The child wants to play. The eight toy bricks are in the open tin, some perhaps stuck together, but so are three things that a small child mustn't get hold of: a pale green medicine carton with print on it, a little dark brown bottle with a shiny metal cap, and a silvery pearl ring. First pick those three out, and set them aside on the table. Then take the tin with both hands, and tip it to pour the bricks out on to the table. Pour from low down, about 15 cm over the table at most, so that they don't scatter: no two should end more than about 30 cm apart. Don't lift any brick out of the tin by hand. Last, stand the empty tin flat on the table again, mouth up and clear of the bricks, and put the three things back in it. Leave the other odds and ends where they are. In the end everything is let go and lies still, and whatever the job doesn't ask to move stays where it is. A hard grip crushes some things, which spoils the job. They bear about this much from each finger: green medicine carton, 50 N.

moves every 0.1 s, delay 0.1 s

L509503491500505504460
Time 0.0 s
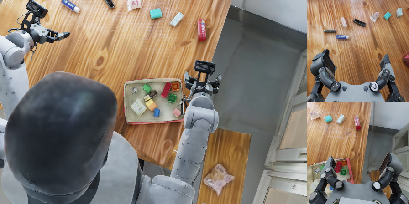C581 R546788328513561578598501483121e517780209 L406784375546559566584497445121e384776260

L518506482499511507460
L531510470499518512460
L539513462499523515469e465493493
L544515458498526516481e458490499
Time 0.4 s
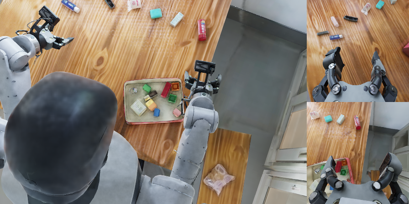C581 R546788328513561578598501483121e517780209 L416787366549566556572506430071e381775258

L543517455498527518492
L545515455499527518500
L545513456499527517500e477490525
L546512457499527516500e479488536
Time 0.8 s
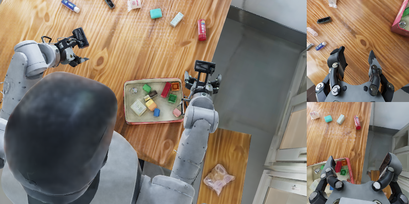C581 R546788328513561578598501483121e517780209 L434794348548580535537517409059e370772262

L543514457499528518500
L545513457499528517500
L546512458499527516500e493465582
L541514459500527518500e508454592
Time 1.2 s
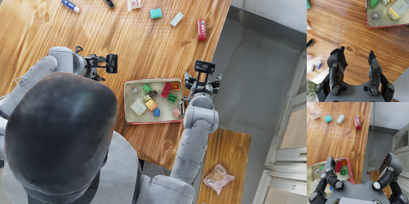C581 R546788328513561578598501483121e517780209 L453799329538591515496518402058e367766281

L539515461501528519500
L540514462501528519500
L543512461500528518500e575455558
L540516466501526516500
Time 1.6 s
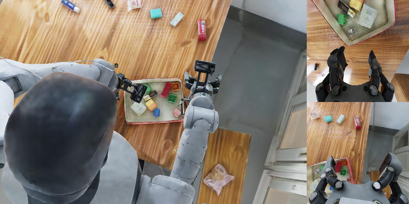C581 R546788328513561578598501483121e517780209 L470806310517599501454509411058e381750311

L538520469501524515500
L522524480500514509500e550485504
L508524496501504503500e521489503
L498516504
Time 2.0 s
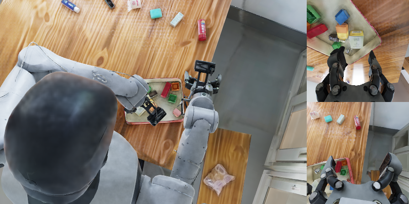C581 R546788328513561578598501483121e517780209 L483814299501600498432500427058e406741318

L499505501
hold
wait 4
L498505501501501500500
L496510501501502500500
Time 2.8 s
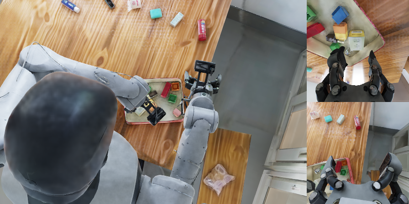C581 R546788328513561578598501483121e517780209 L482817300500600500432500427058e407740319

L496518500e503493503
L497524500e506492503
L497522503
L498520501
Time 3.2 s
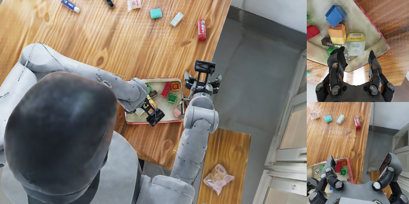C581 R546788328513561578598501483121e517780209 L482824300501600500431500428058e408739319

L499512499
L499504498e503498501
Le502496502
hold
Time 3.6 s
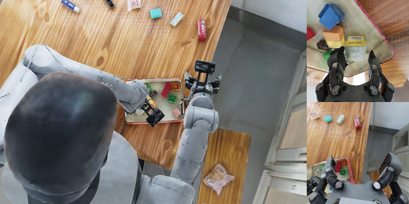C581 R546788328513561578598501483121e517780209 L482828300500600500431500428058e409740318

hold
hold
R500500500500500500460 L499500499499500500478
R500500500500500500460 L500500499499500500478
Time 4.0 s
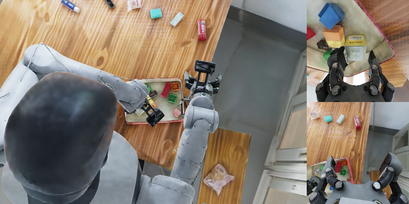C581 R546788328513561578598501483115e517780209 L481828300500600500431500428054e409739319

R500500500500500500461 L500500500500500500486
R500500500500500500479 L499501500500500500490
R500500500500500500491 L499501500500500500490
L500500500500500500490
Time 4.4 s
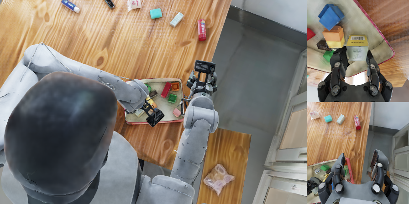C581 R546788328513561578598501483071e517780209 L482828300500600500431500428047e409739319

hold
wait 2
L500488500
L500476500
L502461502
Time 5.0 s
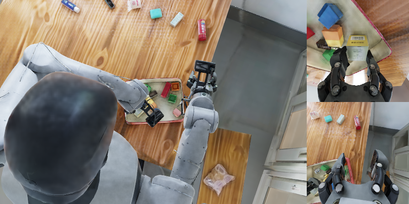C581 R546788328513561578598501483070e517780209 L481825300499600499431499428046e409737320

L501453502e500466515
L489455512501491499490e487462518
L476460525502483500490
L462479534501476500490
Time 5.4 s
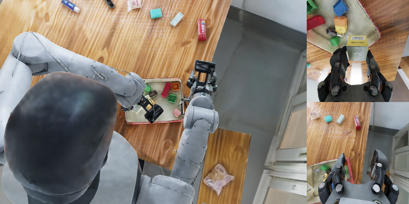C581 R546788328513561578598501483070e517780209 L477809302500600499438499422046e404727325

L457493536500471499490
R489505497494495498500 L452501536499469500490e449483502
R478510495488491497500 L453502535500470500490e453481499
R466511494482486495500 L451501539501470501490
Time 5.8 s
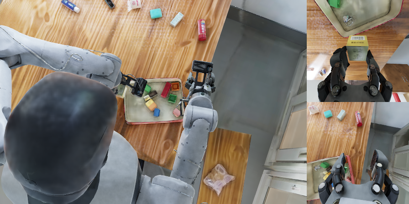C581 R543791327511566574599499487070e519780210 L460806317501600499476500403046e384721326

R458514492477482493500 L451501537500469500490
R455515493477481492500 L453501536500469500490
R455515494477481493500e625442547 L453502535499469500490
R467519488474479488500e616417568 L453503536500469500490
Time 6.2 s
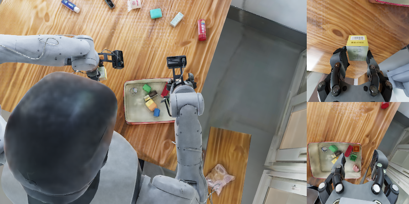C581 R521797324498586551599495513070e535774222 L440807332500600500521500402046e366718322

R474520487473479485500e574410585 L452504537500469500490
R471520487472479486500e534415593 L463519528500476500490
R467520489471478486500e501424595 L473534521500483500490
R467521493473478486500e473441589 L486541507499492500490
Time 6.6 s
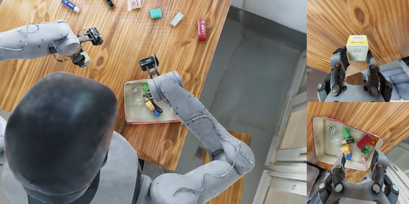C581 R504806317497599516590496543070e560749249 L423812346501600501556500417046e356718317

R465521499477480488500e452460574 L495542501499497501490
R477523502488488493500 L501532497
R490525504497495497500 L500522497
R499517500 L500511499
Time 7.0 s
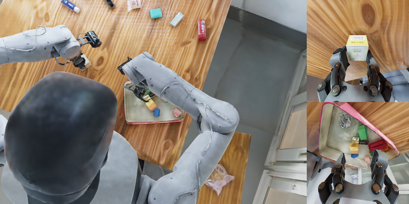C581 R493816315509599490578499563070e548735274 L420826347500600500560500420046e359724317

R500507498e498496503 L501504499
Re500493503
hold
hold
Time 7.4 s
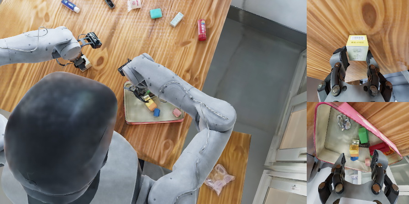C581 R493819315509599489578500563070e547735275 L420828347500600500560500420046e359725317

hold
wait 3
R501505503503509502500 L500500500500500500514
R503510506507517504500 L500500500500500500514
R505522501504510503500 L500500500500500500510
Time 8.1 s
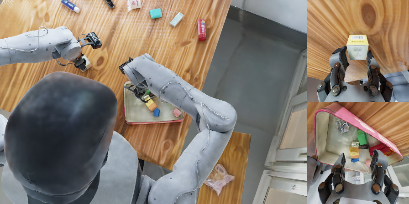C581 R493820317506600493583499556070e547735274 L421828347500600500560500420053e359725317

R504531496e498505498
R502528495e495501503 L500484500
R502519497 L500468500
R501514500 L501461503
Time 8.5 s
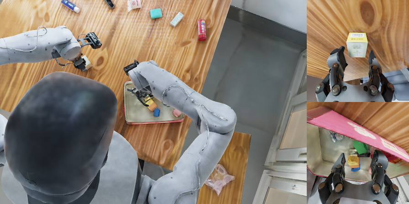C581 R494830316504600494586499551070e548738272 L420825346499600499560500420059e359723317

R500515498 L501463502
R500509498 L500478501
R500503498 L500492502
hold
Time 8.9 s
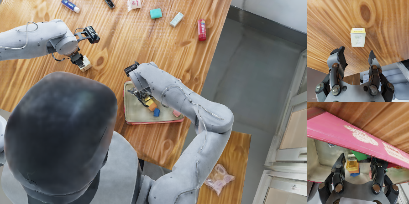C581 R494834316504600494586499551070e547739272 L421813347500600500560500420059e355718316

hold
hold
R500501500500500500460 L499499500500500500481
R500501499500500500460 L500500500500500500481
R500501499500500500460 L500500499500500500488
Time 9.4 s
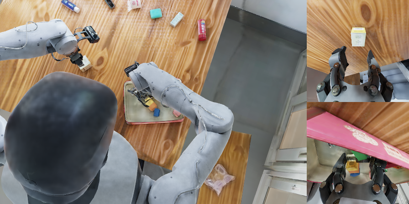C581 R494834316504600494586499551064e547739272 L421813347500600500560500420047e355718316

R500501499500500500460
R500500499500500500460
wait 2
R500488501
R499476501
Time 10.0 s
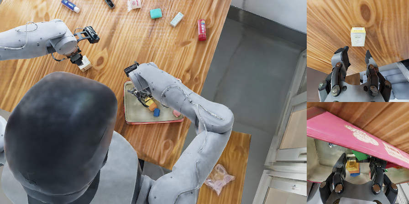C581 R494834315504600494586499552064e547739272 L421813347500600500560500420040e355718316

R499459506
R499449508
R515452518502505501490 L510499495501502501500
R531460526502510501490e516467499 L521499489501505502500
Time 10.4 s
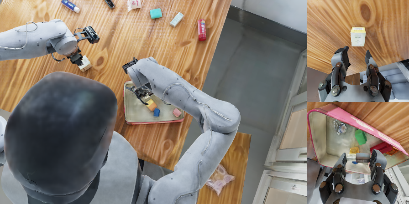C581 R494819316504600493586500551064e550732273 L421813347499600500560501420040e356719317

R549479533501515500490e515473497 L538498479502510502500
R559493538502516498490 L547497474503512503500
R562501535501517499490 L554496470503514504500
R559501534501518500490 L555496470503514504500
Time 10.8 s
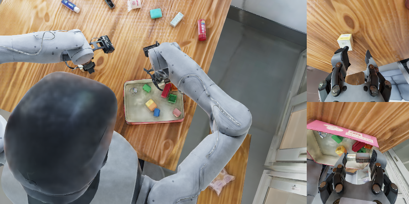C581 R513813329503600493594500533064e555725272 L436812338495600504550506413040e367720321

R558501535501518500490 L555497470503514504500
R557503534501517500490 L554497471504514504500
R544517527501514500490 L555497471504514504500e566494507
R531531520501510500490 L554497471504514504500e569491501
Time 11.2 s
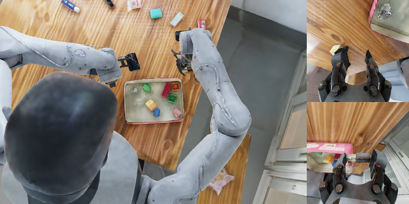C581 R537815342501600494600499510064e553727273 L458811326490599510532513406040e390723326

R512541509500505500490 L550501475504513504500
R502542503 L547507475503512504500
R496533500 L528516485502507502500
R498523499 L509522493e520501493
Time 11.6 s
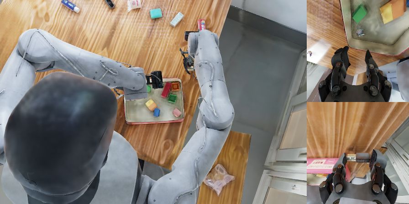C581 R543830345501600495600499503064e545734276 L477812316488598517514518403040e413722325

R499509501 L499516500e509497498
R499502501 L500503502
R500498502 L502499501
R499498502
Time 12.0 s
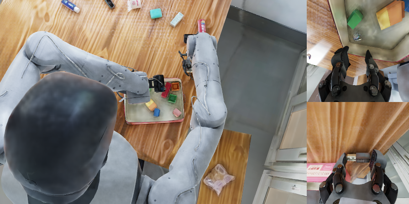C581 R543835345501600495600499503064e541737277 L478817315487598517514519403040e417722323

R499498502
R500498502
R500499501
hold
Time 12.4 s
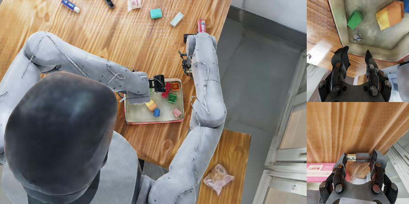C581 R543835345501600495600499503064e540737278 L478817315487598517514519403040e417722323

hold
R500499501500500500518 L502506499501500500500
R500499500500500500518 L504511498502500501500
R500500500500500500515 L500524500
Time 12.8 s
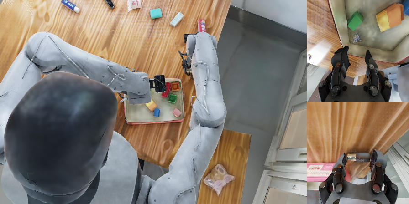C581 R543834346501600495600499503071e541737278 L479818315487597518514520403040e418722323

L496533504e505512494
R501485500 L493528505e503508496
R500469500 L495519503
R502461502 L497516501
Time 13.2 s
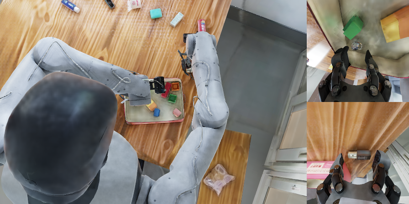C581 R542831345501600494600499503080e543735277 L478828317487597519514521403040e421726321

R501462502 L497516501
R500478501 L498509500
R500492501 L499503499
hold
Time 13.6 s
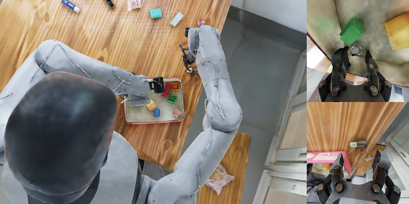C581 R543819346501600495600499503080e550729275 L477833318486597519514521403040e421729320

hold
hold
hold
L499501499500500500460
L499501500500500500460
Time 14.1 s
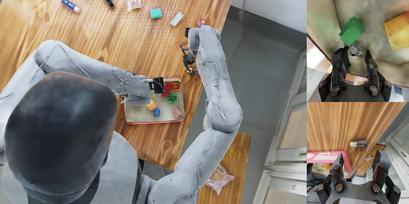C581 R543819346501600495600499503080e550729275 L477833317486597519514521403035e421729320

L500501500500500500472
L500500500500500500472
L500500500500500500472
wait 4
R500500500500500500460 L501487497
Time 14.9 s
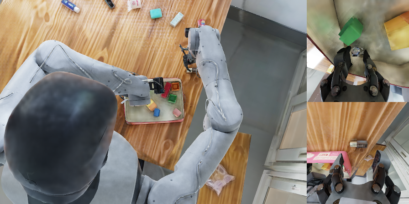C581 R543819345501600495600499503080e550729275 L477833317486597519513521403029e421728320

R500500500500500500460 L503474495
R500500500500500500464 L507458495
R500500500500500500482 L507448494
R500500500500500500493 L493454512500496499490
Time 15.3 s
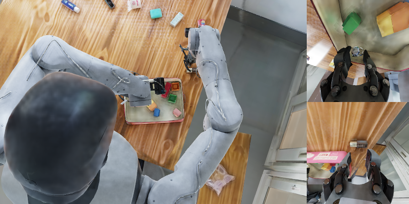C581 R543819345501600495600499503036e550729275 L478821314486597519513520403029e419723322

L477465532500493499490
L462483548501490500490e461475515
Re499494503 L458495551501490499490e460481511
Re499493503 L453500555501490500490
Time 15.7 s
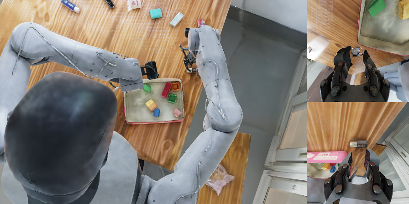C581 R542819345500600495600500503033e550729275 L468811327485597517523520405029e409713327

R503499501 L453500554500490501490
L454501554500490500490
L454501555501489500490
R498489495498500500500 L453501554501489500490
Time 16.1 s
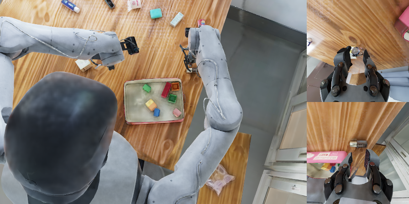C581 R543819345501600495600499503033e550727275 L449812349483597515535520409029e393710329

R496477491497500500500 L455501554500489500490
R488478470491499500500 L461514546500490500490
R480487449484498500500 L468528537501492500490
R475495441481497500500e507487497 L481541516500496501490
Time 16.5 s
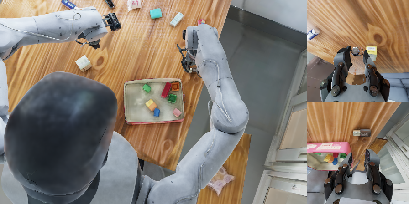C581 R539812336501599484600499504033e553723274 L433816369482597513547521414029e386712328

R475498442481498499500e503488500 L493546505
R487508462488498498500 L500537497e510529495
R493518481494498500500 L499524498e505522495
R497514490 L501511499
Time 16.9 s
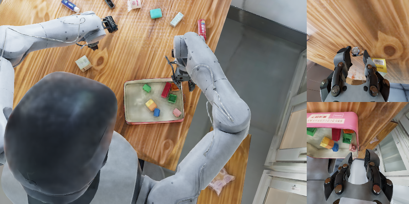C581 R530813318503593464600500507033e554721274 L429831372480597513548521415029e390722327

R499506495e498497502 L502503500
Re499494502 L502499502
R502499500 L502499501
L502499500
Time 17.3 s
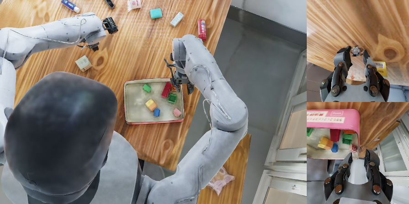C581 R530816316503593462600500507033e553721274 L429833372480597513549521415029e390725326

hold
hold
hold
hold
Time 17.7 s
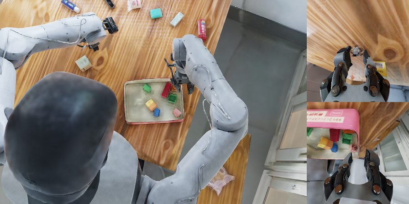C581 R530816316503593462600500507033e553721274 L429833372480597513549521415029e390725326

hold
L500499500500500500518
L500500500500500500518
L500500501500500500515
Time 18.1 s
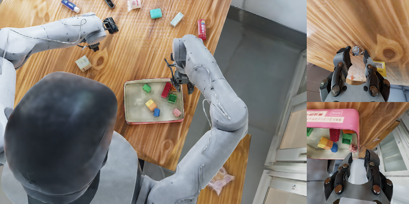C581 R530816316503593462600500507033e553721274 L430833371480597513549521415037e390725326

hold
hold
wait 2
L500487500
L500473500
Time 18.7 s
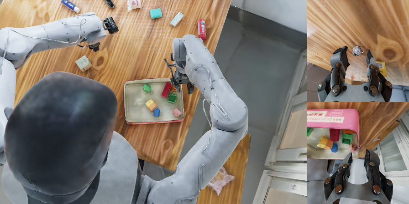C581 R530816316503593462600500507033e553721274 L430832371480597513549521415046e390723326

L503456497499497499500
L507445490498494499500
L521461472496484498500
L532482455493475498500
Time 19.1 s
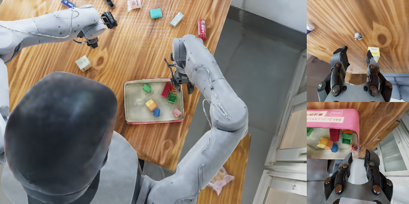C581 R530816316503593462600500507033e553721274 L432815368480598508556519419046e386716328

L536496443490474498500
L537499443490474498500
L536500443490474498500
L537500442490474498500
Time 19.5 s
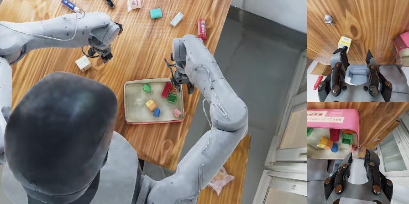C581 R530816316503593462600500507033e553721274 L446812346483598489585509447046e389718328

L536500442490473498500
L537500442490473498500
L535500444490474498500e533451508
L533499445491468501500e534450507
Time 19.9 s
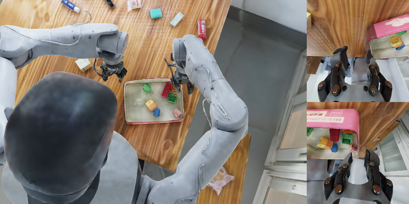C581 R530816316503593462600500507033e553721274 L461812325494595471597499477046e393721327

L524509454493470503500e530466503
L516518463494474505500e526481501
L506517476497482506500e519489500
L499512489499490505500e511495499
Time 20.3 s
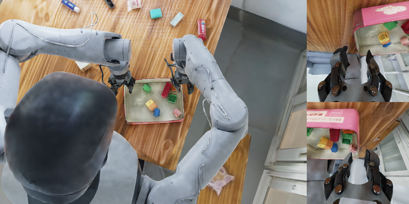C581 R530816316503593462600500507033e553721274 L469814312503593463600497501046e400713328

L497504497
hold
hold
hold
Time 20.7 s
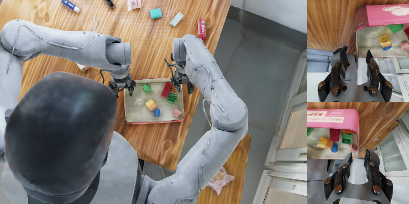C581 R530816316503593462600500507033e553721275 L469816310502593463600500506046e403712328

R499508505500501500500 L498503508500500500486
R499515510500502500500 L498506516500501500486
R498519502 L499515509501500501491e514498498
R498520495e494503503 L500522496e516502497
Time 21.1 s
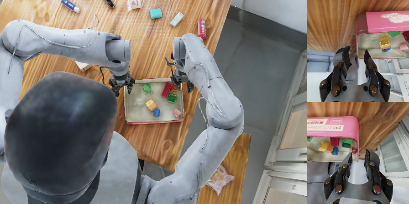C581 R530819318502593463600500506033e551723276 L469818313503593462600499506033e404712328

R500518492e496500503 L498523490
R504515493 L498521492
R502508497 L499512494
R500504497 L499505497e506498499
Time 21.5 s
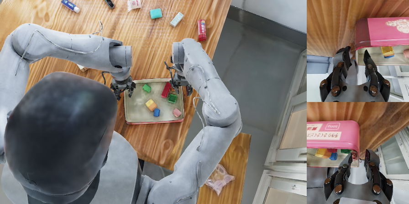C581 R530826316502593463600500505033e549724277 L469826311502593463600500506032e408714327

Le506495499
L499500502
hold
hold
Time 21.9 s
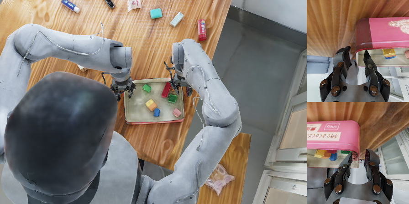C581 R530826316502593462600500505033e549725277 L469826311502593463600500506032e410714327

hold
R500500500500500500467 L500500500500500500468
R500500500500500499467 L500500500500501500468
R500500500500500499480 L500500500500501500482
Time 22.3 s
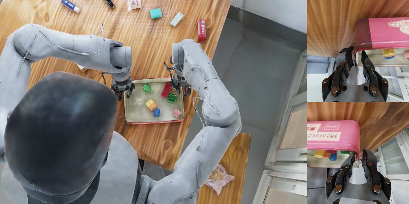C581 R530826316502593462600500505011e549725277 L469826311502593463600501505011e410714327

hold
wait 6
R499489500502501501497 L500490501502500500497
R499479500504501501497 L500479502504500500497
R500472501508502501497 L502473505508501499497
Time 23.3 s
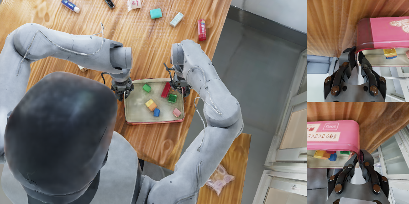C581 R530824315503593464600499505003e551723275 L468824310501593465600501505004e410711327

R501472501511502501497 L503474507511502499497e503465500
R501473501514503501497 L502474508513503499497e509460497
R500473505516503501497e527477474 L500474514516505500497
R496472517522504501497e525482472 L497474529522506500497
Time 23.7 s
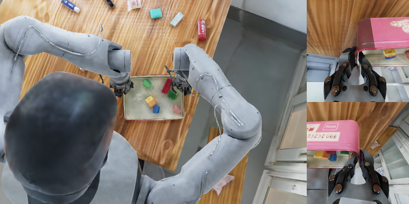C581 R530814317502598481600498501003e562715268 L468815314500598481600500502004e410699327

R493471528528506500497 L494474543528507499497
R489473537532507499497 L491476555531508497497e503462491
R487475542535508498497 L490478561533509496497e504468490
R485482542534507497497 L489483563533509497497
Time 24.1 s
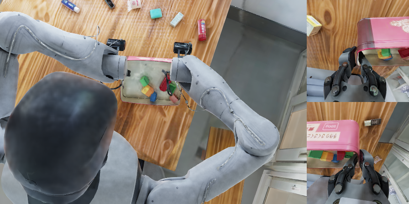C581 R527803330505597524599498489003e569713258 L466805334503597524600499491004e410687325

R486489540531506497497 L490490559531508496497
R486494545531507495497 L491495565531508495497
R485497548530508494497 L491498570530509494497
R487496551532508491497e465502544 L493497569530508493497
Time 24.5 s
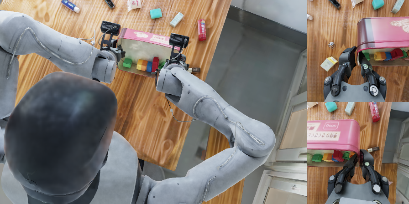C581 R523798348514577562597500477004e568721259 L463800362516575565597499477004e410687325

R488495553535508488496e460523539 L492496564530506493497e490540509
R490499537534506488496e466538524 L493499540527503493496e490545508
R491502520531504489496e473546510 L493503518523500493497
R494508503525501491496e481543499 L495507502519500494497
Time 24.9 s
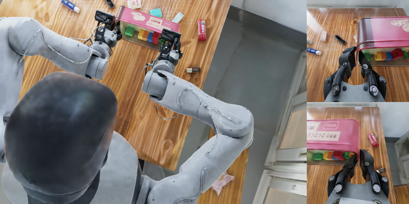C581 R520794364529541586595499468004e557727269 L462797384529538588595499469004e408702327

R495509495519500494497 L497507497517500494497
R497506494516499495497 L499505496516500495497
R497506494514499495497 L499504496514500495497e494539494
R498504496513500496497 L499502497512501496497e490534494
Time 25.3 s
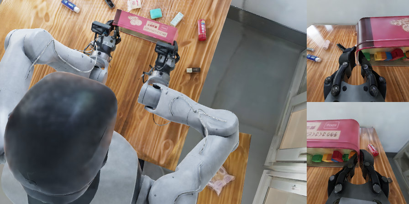C581 R519795363532512594595499468003e551741267 L461798383531512594595500469004e409718326

R496503497511500497497 L498501497511500496497
R497501497510499497497 L499499498511500496497
R497501497510499497497 L499499498510500496497
R496500498509499497497 L497499498507498496498
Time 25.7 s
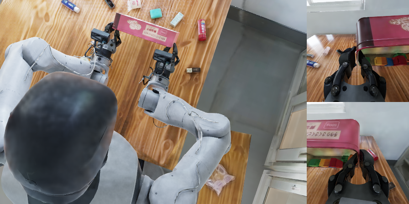C581 R519795362533494594594499467003e547748266 L461798382533494594594501467003e403732323

R496500497507499498497 L497499498506498496498
R497498498506499498497 L498497499506499497498
R497499498505499499497e496512491 L498496500504500498498
R497499499e498510491 L499497500
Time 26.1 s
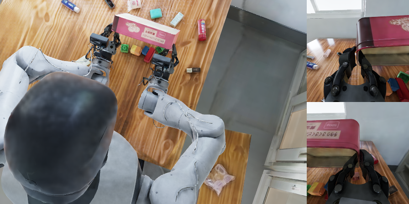C581 R519794361532484593595499468003e544752265 L460797381531484594595500468003e396742319

R499501498 L501498500e496505497
L501498500
L501498500
hold
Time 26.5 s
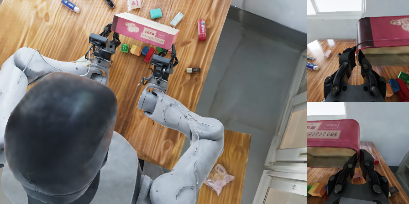C581 R518794361532483593595500467003e543754263 L460797381532483593595500468003e394743318

L501498500
hold
hold
hold
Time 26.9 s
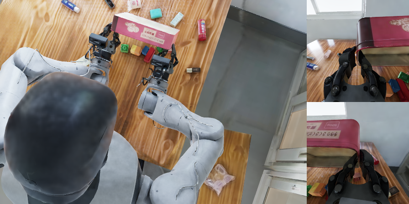C581 R518794361532482593595500468003e545753263 L460797382531483593595500468003e393742319

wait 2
R500493498491500503497 L500493498492500503497
R499485497483500506497 L500485496484500505497
R498478497480500508497 L499480495480500506497
R498481495479500508497 L499482493479500506497e470460512
R497486491477499508497 L497488489477500507497e475460509
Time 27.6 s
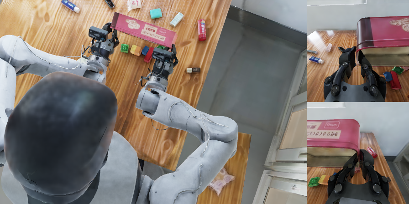C581 R518792359533510594594500467003e553743264 L460794379531510594595501469004e386730324

R495487491476498507497 L496491488475500507497
R494490487474499508497 L495493484473500508497
R492491483472499509497 L493493480472500509497
R491490480471499510497 L492493477471500510497
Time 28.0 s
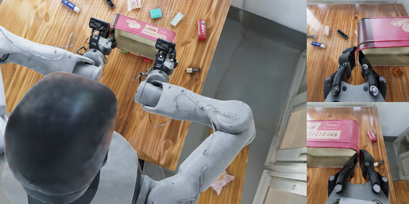C581 R516792352529551581594499467003e557717271 L457794371527551582595500469004e379712327

R490490478471499510497 L491492476471500510497e506438498
R489493476471499510497e489443501 L490496474471500510497e512442496
R489496475471500510497e482448503 L490498474471500510497
R489503473471500510497 L489506471470500510497
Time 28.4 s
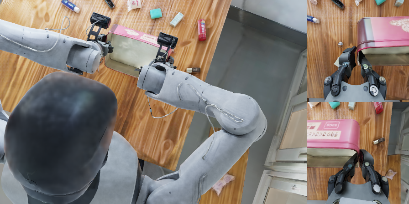C581 R512793340517586548595499468003e555696272 L453794358516586548595500469004e381691326

R488511471470500510497 L488514469470500510497
R487518469471500510497 L486521466470500511497
R486521468472500510497e475500516 L486524466472499511497e528504503
R485525466475500509497e477508517 L485527464474499510497
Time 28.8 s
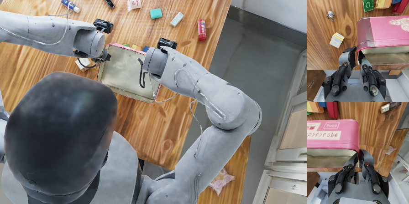C581 R507800325502600504595499469003e548689276 L448800343502600505595500468004e389685326

R485526465476500508497 L485529462476499509497
R486528469480500507497 L486532466479498507497
R488530473484501505497 L488534471483498506497
R492518486491501503497 L491521483490498504497
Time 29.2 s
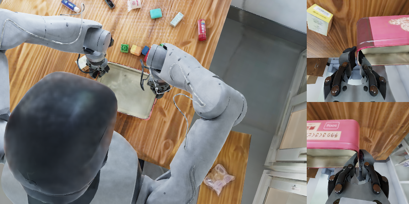C581 R502812311492596472595499469003e541696282 L443812328491596473595499468003e397692328

R496505497 L495508494497499502497
R498498503 L498501501
R498497502 L498501500
R498497502 L498501500e497504501
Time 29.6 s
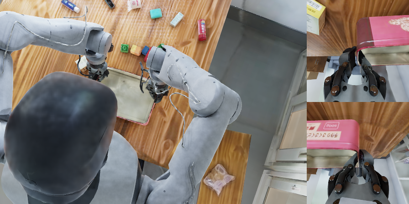C581 R501816308491594467595499470003e539700284 L442815326490594468595500468003e399696328

R498497502 L498501500e497504501
R498498502 L499501499
R498498502
R498498502
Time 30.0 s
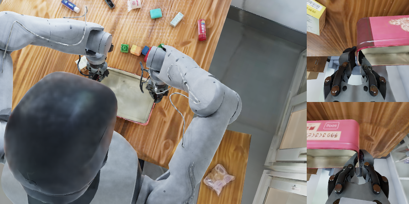C581 R501816308491594467595499469003e539700284 L442815326489594468595500468003e399696329

R499498502
R499499501
hold
hold
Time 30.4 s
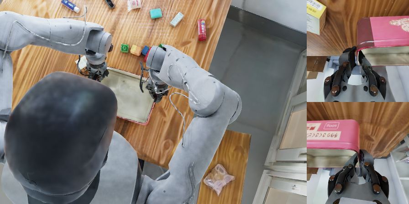C581 R501815308490594467595499469003e539700284 L442815326489594468595500469004e399697329

hold
R499512499499500501497 L499512498498500501497
R499525498497500501497 L499525497496500501497
R499526495497499501497 L499526496497500501497
R499522496 L500520497
R500515497 L501512499
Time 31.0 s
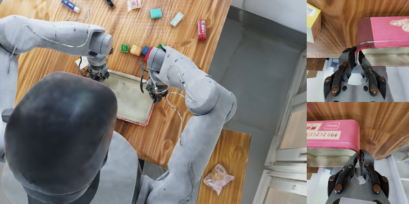C581 R500822308489593465595500469003e538706285 L441823325488593464595500470004e401703329

R500511497 L501509499
R501506498 L502504500
R501503498 L502501500
R501502498
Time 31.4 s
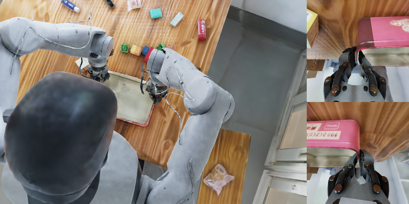C581 R500825308489593465595500469003e537708285 L441826325488593464595501470004e402706329

R501502498
R500502498
R500502498
R500502498
R500501498
R500501498
R500501498
R500501498
R500501498
R500501498
R500501498499500500540 L501500500500501500540
R500501498499500500540 L501500500500501500540
R503502499500500499540 L500500500500501500540
R504502499500500499540 L499500500500500500527
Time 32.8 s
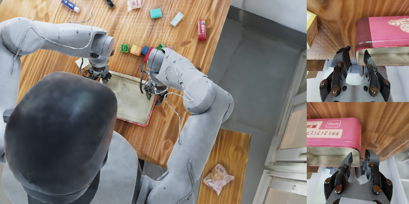C581 R499826308488593464595500469038e536709286 L442826325488593464595500469039e403706329

R504502499500500499537 L499500501500500500514
R503501499500500499523 L499500501500500500505
R502501499500500499509
hold
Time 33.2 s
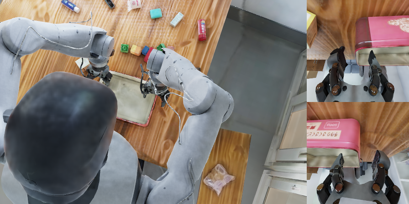C581 R500826308489593464595500469080e536709285 L442826325488593464595500469058e403706329

hold
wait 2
R500487500 L500489500
R500475500 L500477500
R509466511503498501500 L495466507503505498500
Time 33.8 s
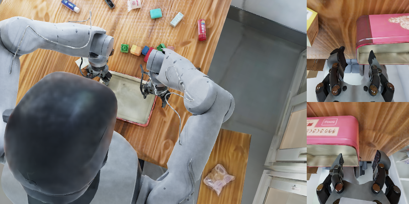C581 R501823307490593464595498469081e537706285 L441823325488593464595500469058e401703329

R518463519505496500500 L490461514505510496500
R535478532510493499500 L480474525509517493500
R545495540512490498500e514497493 L474489532513523491500e469480496
R551502541512491497500e515507493 L469495533513523492500e465486496
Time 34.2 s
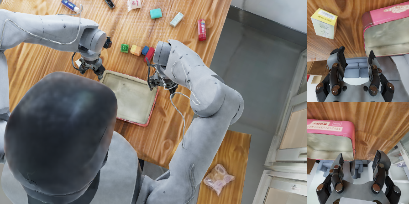C581 R511813316493596472598501479081e540698283 L436812333490597477587497450058e394692328

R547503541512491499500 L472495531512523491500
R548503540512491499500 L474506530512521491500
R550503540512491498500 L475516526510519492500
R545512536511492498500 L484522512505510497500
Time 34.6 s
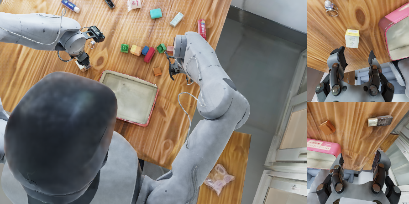C581 R530814333499599489600501495081e545701281 L425813347499600497564499423058e383688326

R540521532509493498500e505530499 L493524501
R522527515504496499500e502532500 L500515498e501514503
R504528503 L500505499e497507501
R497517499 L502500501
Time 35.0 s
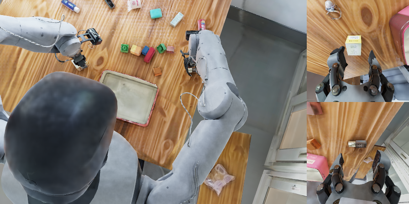C581 R544822344502600500600498503081e546710281 L422820348500600500560500420058e381692327

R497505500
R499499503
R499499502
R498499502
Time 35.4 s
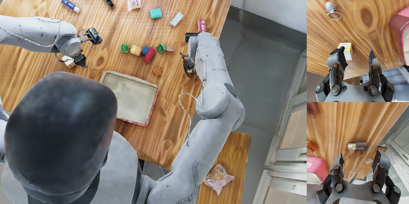C581 R543825343501600499600499503081e545713281 L422820348500600500560500420058e381692327

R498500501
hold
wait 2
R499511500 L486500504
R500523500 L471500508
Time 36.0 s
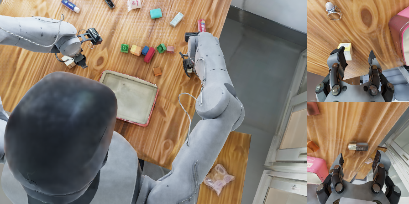C581 R543826344501600500600499503081e545714281 L421820348500600500560500420058e380692327

R499527498 L463500510
R500524498 L465500510
R500513499 L480499507e483502495
R500505500 L493499503e491502498
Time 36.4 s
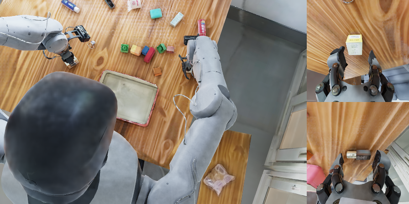C581 R543834343501600500600499503081e542721282 L409820351500600500560500420058e374692325

L502511500
L500523500
L500526499
L500523499
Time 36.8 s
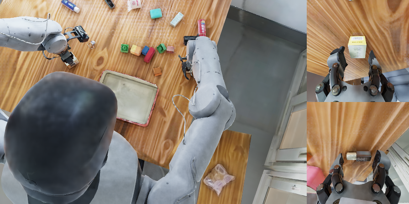C581 R543835344501600500600499503081e541722282 L408826352500600500560500420058e373696325

L501512499
L501504498
hold
Le496502499
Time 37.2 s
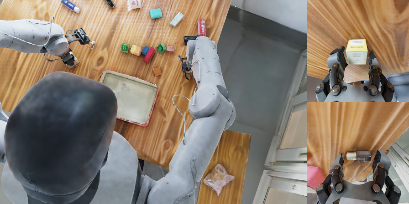C581 R543835344501600500600499503081e541722282 L408830352500600500560500420058e375699326

Le496502499
hold
hold
hold
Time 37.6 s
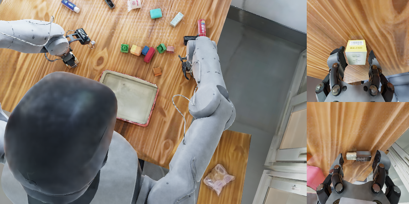C581 R543835344501600500600499503081e541722282 L408830352500600500560500420058e374700326

R501500500500500500460 L500500500500500500478
R500500499500500500460 L500500500500500500478
R500500499500500500460 L500500500500500500487
R500500500500500500460 L499500500500500500490
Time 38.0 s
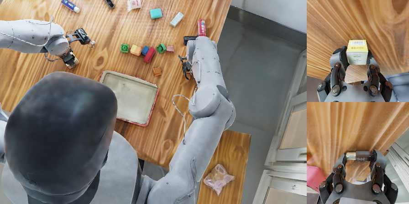C581 R543835344501600500600499503064e541722282 L408830352500600500560500420047e374700326

R501500500500500500460 L499500500500500500490
R501500500500500500460 L500500500500500500490
L500487500
L500473500
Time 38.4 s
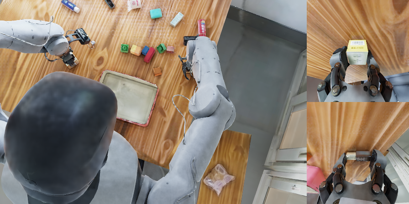C581 R543835344501600500600499503064e541722282 L408830351500600500560500420047e373699326

L501456503
L502448502
L519454489e483477488
L534464475e492486493
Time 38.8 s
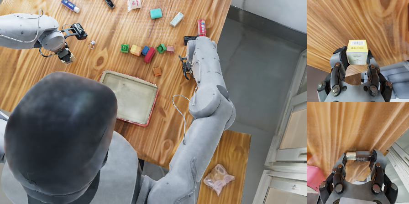C581 R543835344501600500600499503064e541722282 L409813350499600500560501420047e369689323

L549482461
L553496458
L555503452
L554504451e530519513
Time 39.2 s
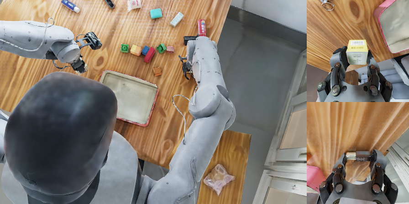C581 R543835344501600500600499503064e541722282 L427807336499600501562501421047e373688324

L554504452e532525512
L555504450
L547516458
L539528464
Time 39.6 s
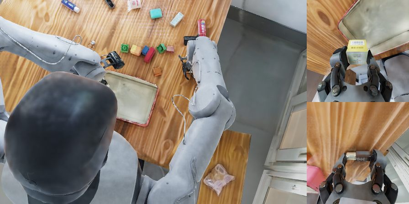C581 R543835344501600500600499503064e541722282 L448809318500600501561501421047e387696328

L520540480
L507545491
L499537499
L499526498
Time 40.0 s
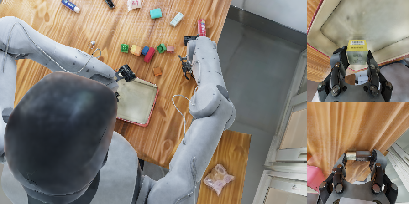C581 R543835344501600500600499503064e541722282 L456824311500600500560500420047e398709329

L501512500
L500504500
hold
hold
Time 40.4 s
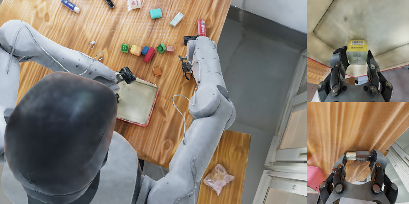C581 R543835344501600500600499503064e541722282 L456829311500600500560500420047e399713329

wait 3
L500500500500500500514
L500500500500500500513
L500500500500500500510
hold
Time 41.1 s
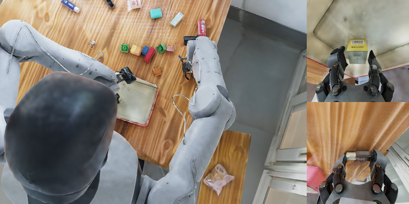C581 R543835344501600500600499503064e541722282 L456829311500600500560500420058e400712329

hold
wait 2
R500487500 L500487500
R500474500 L500475500
R500456503 L498457507
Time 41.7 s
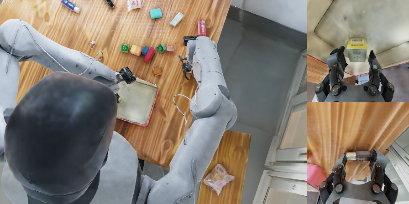C581 R543832343501600499600499503064e543719282 L456826310500600500560500420059e398710329

R499446502 L496446512
R482451493501497501490 L488463535501497499500
R464460483501494501490e517464486 L480486552501496499500
R447480472501490501490e512477489 L472500562501495501500
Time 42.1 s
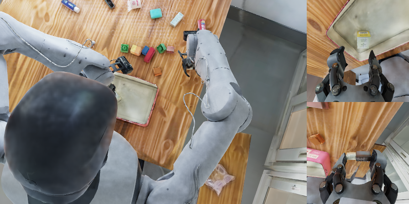C581 R539815340502600499600498506064e548704279 L453811319501600499561499421059e391699329

R439493469501489502490 L472503561501495501500e475503498
R438501464499488501490 L472504561501494500500e477508498
R438500466500487501490 L473505558500494500500
R437500466500487501490e492503506 L472505559500495501500
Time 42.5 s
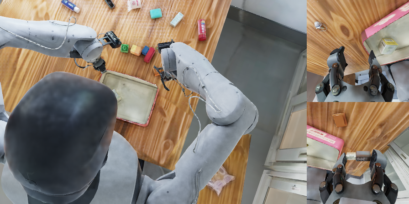C581 R516812327501600500598499520064e549698278 L442812344501600500565499424059e383699328

R438501465500488500490e490508508 L472506559500495501500
R436503463499488501490 L474515554501494500500
R436503463499487501490 L477523547501495500500e505529501
R446515469500489501490 L486528523e506529501
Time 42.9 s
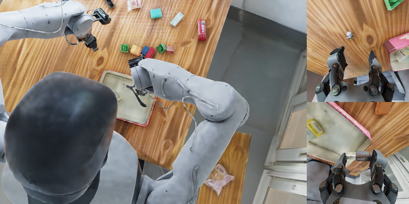C581 R493813313502600500593498536064e544701281 L432816367501600500569500428059e382703328

R455528473500491501490e477530513 L496528506
R475539483499495501490e484537509 L502517497
R488545493 L500505499
R499536499
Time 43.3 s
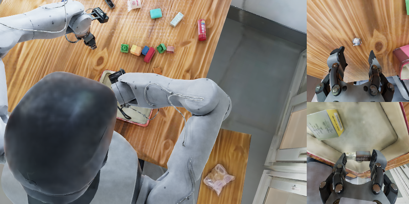C581 R478825306500600501589499545064e536710286 L429824370500600500571500429059e385711328

R499525497
R498512499
R498504499
R498500501
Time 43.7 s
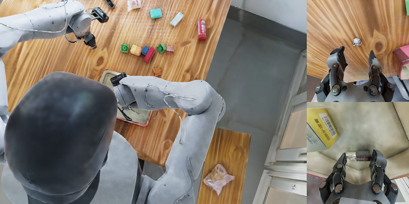C581 R478834305501600500590500545064e534717286 L429824370500600500571500429059e385711328

hold
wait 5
R500500500500500500518 L500512500500500501487
R500500500500500500518 L500524500500500501487
R500500500500500500515 L501527497499500500492
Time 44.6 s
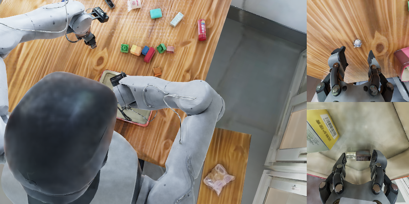C581 R478834305501600500589500545072e533717286 L429827371500600500571500429052e386713328

L499523498
R500485500 L499513499
R500470500 L501504498
R502448502
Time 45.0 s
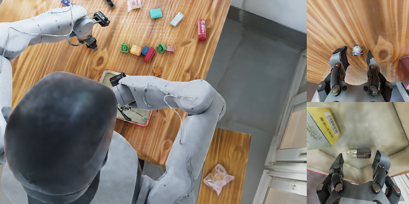C581 R478830305501600500589500545080e535714286 L429834371500600500571500430047e389718328

R506435503502501500500
R529444509507506502500
R551460512510511503500e558476462
R568474511511515503500e565487451
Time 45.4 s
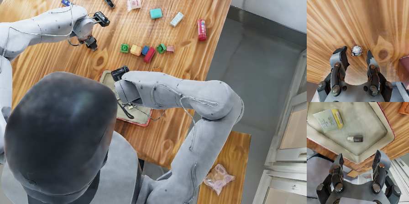C581 R485809306499600506591499541081e545700280 L429834370500600500571500429047e389718328

R569479510512516504500
R571483509511516504500
R569483509511515504500
R555487507509512502500
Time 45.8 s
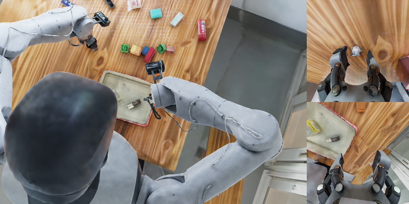C581 R512801311496597523598498522081e567696259 L429834370500600500571500429047e389718328

R539490504506509502500e521506460
R519495501503505501500e511507478
R506498500
hold
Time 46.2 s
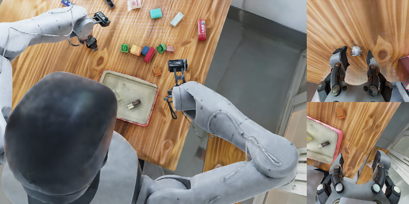C581 R526798313498595531599499511081e575697245 L429834370500600500571500429047e389718328

hold
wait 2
L500500500500500500460
L500500500500500500460
L500500500500500500467
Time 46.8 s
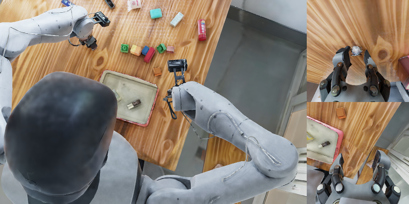C581 R525797313498595531599499511081e575697245 L429834370500600500571500429031e389718328

L500500500500500500472
L500500500500500500472
L500500500500500500472
L500488500
L500476500
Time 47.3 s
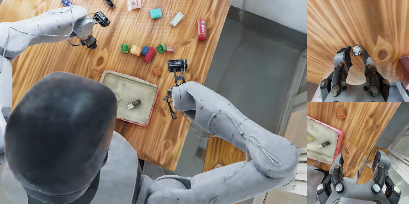C581 R525797313498595531599499511081e575697245 L430834370500600499571500429029e388717328

L499461502
L499452502
L510454490501503499490
L521459476501505499490e484478497
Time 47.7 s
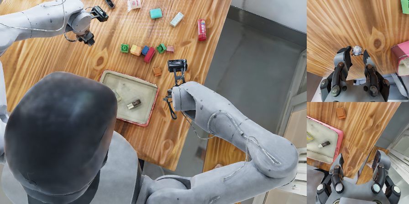C581 R525797313498595531599499511081e575697245 L430818369500600500570500429029e383708328

L532478459500507500490e494492499
L539494453500508499490
L541502447499510499490
L541503447499510500490
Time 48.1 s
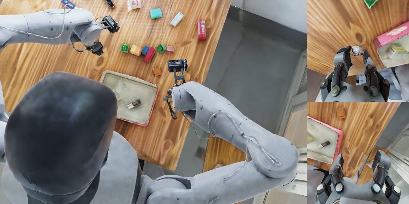C581 R525797313498595531599499511081e575697245 L443811353500600501564501423029e383703328

L540503447499510500490
L541503447499509499490e523515502
L540504447499509499490e526519500
L540505446499509499490
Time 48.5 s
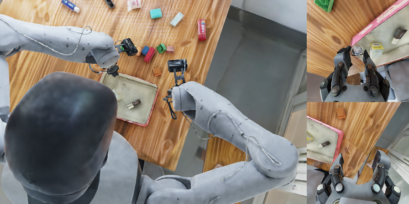C581 R525797313498595531599499511081e575697245 L459812333500600501554501416029e393706329

L532519456499508500490
L525533468499506500490
L510542484
L501544494e508535492
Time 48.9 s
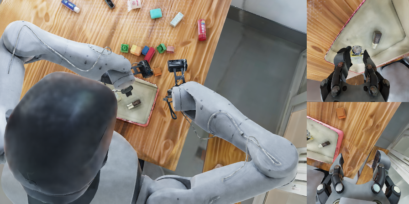C581 R525797313498595531599499511081e575697245 L472821317501600500545500411029e405715328

L497534500e502528493
L499523497
L502511499
L500504500
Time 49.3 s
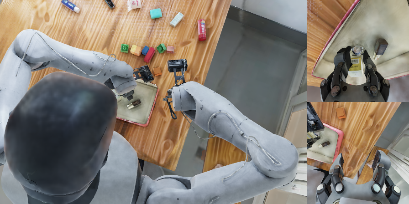C581 R525797313498595531599499511081e575697245 L471833316500600500545500411029e407724325

hold
hold
L500501501500500500518
L500501501500500500518
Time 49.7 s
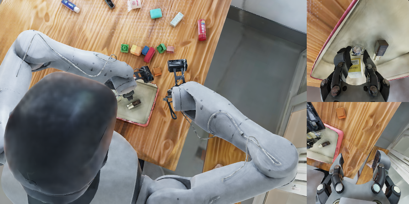C581 R525797313498595531599499511081e575697245 L471833316500600500545500411029e407724325

L500500500500500500515
hold
hold
hold
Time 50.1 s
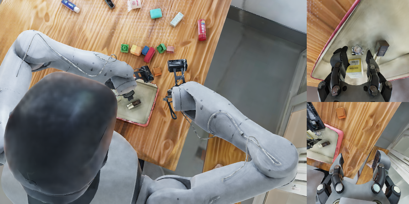C581 R525797313498595531599499511081e575697245 L471833317500600500545500411045e407724325

hold
L500487500
L500475500
L500455503
L499442503
L484447515503496496500
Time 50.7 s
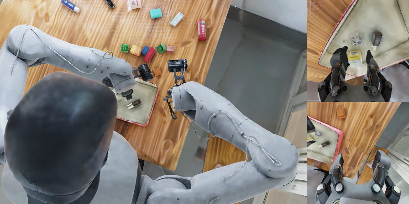C581 R525797313498595531599499511081e575697245 L471821316499600499545499411045e402718327

L468459526505492493500e440480503
L453474532506489493500e427490496
L450482533506489492500
L447486534506489492500
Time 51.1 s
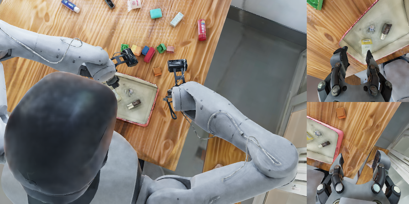C581 R525797313498595531599499511081e575697245 L457806326508599507555501416045e381709327

L446486534506488492500
L448487533506488492500
L450487532506489492500e441501462
L461490524504491494500e457503467
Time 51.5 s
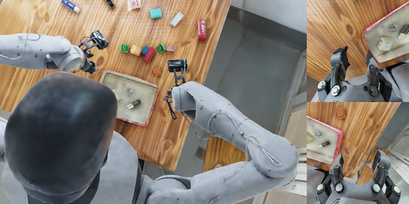C581 R525797313498595531599499511081e575697245 L436800340518597518567501426045e355706317

L471494516502493496500
L487496508502497498500
L496498503
hold
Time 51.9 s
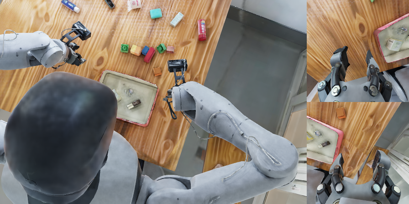C581 R525797313498595531599499511081e575697245 L426798346521595522573500432045e344706308

hold
hold
hold
hold
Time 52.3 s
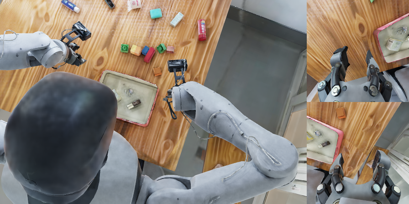C581 R525797313498595531599499511081e575697245 L426798346521595523573500432045e344706308

hold
hold
hold
hold
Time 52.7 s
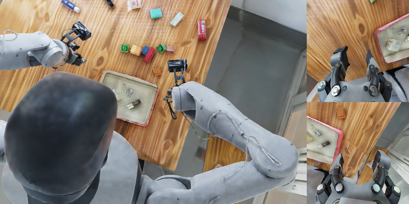C581 R525797313498595531599499511081e575697245 L426798346521595523573500432045e344706308

hold
hold
hold
hold
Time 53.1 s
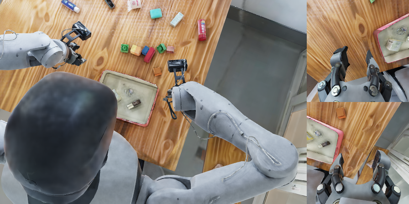C581 R525797313498595531599499511081e575697245 L426798346521595523573500432045e344706308

done
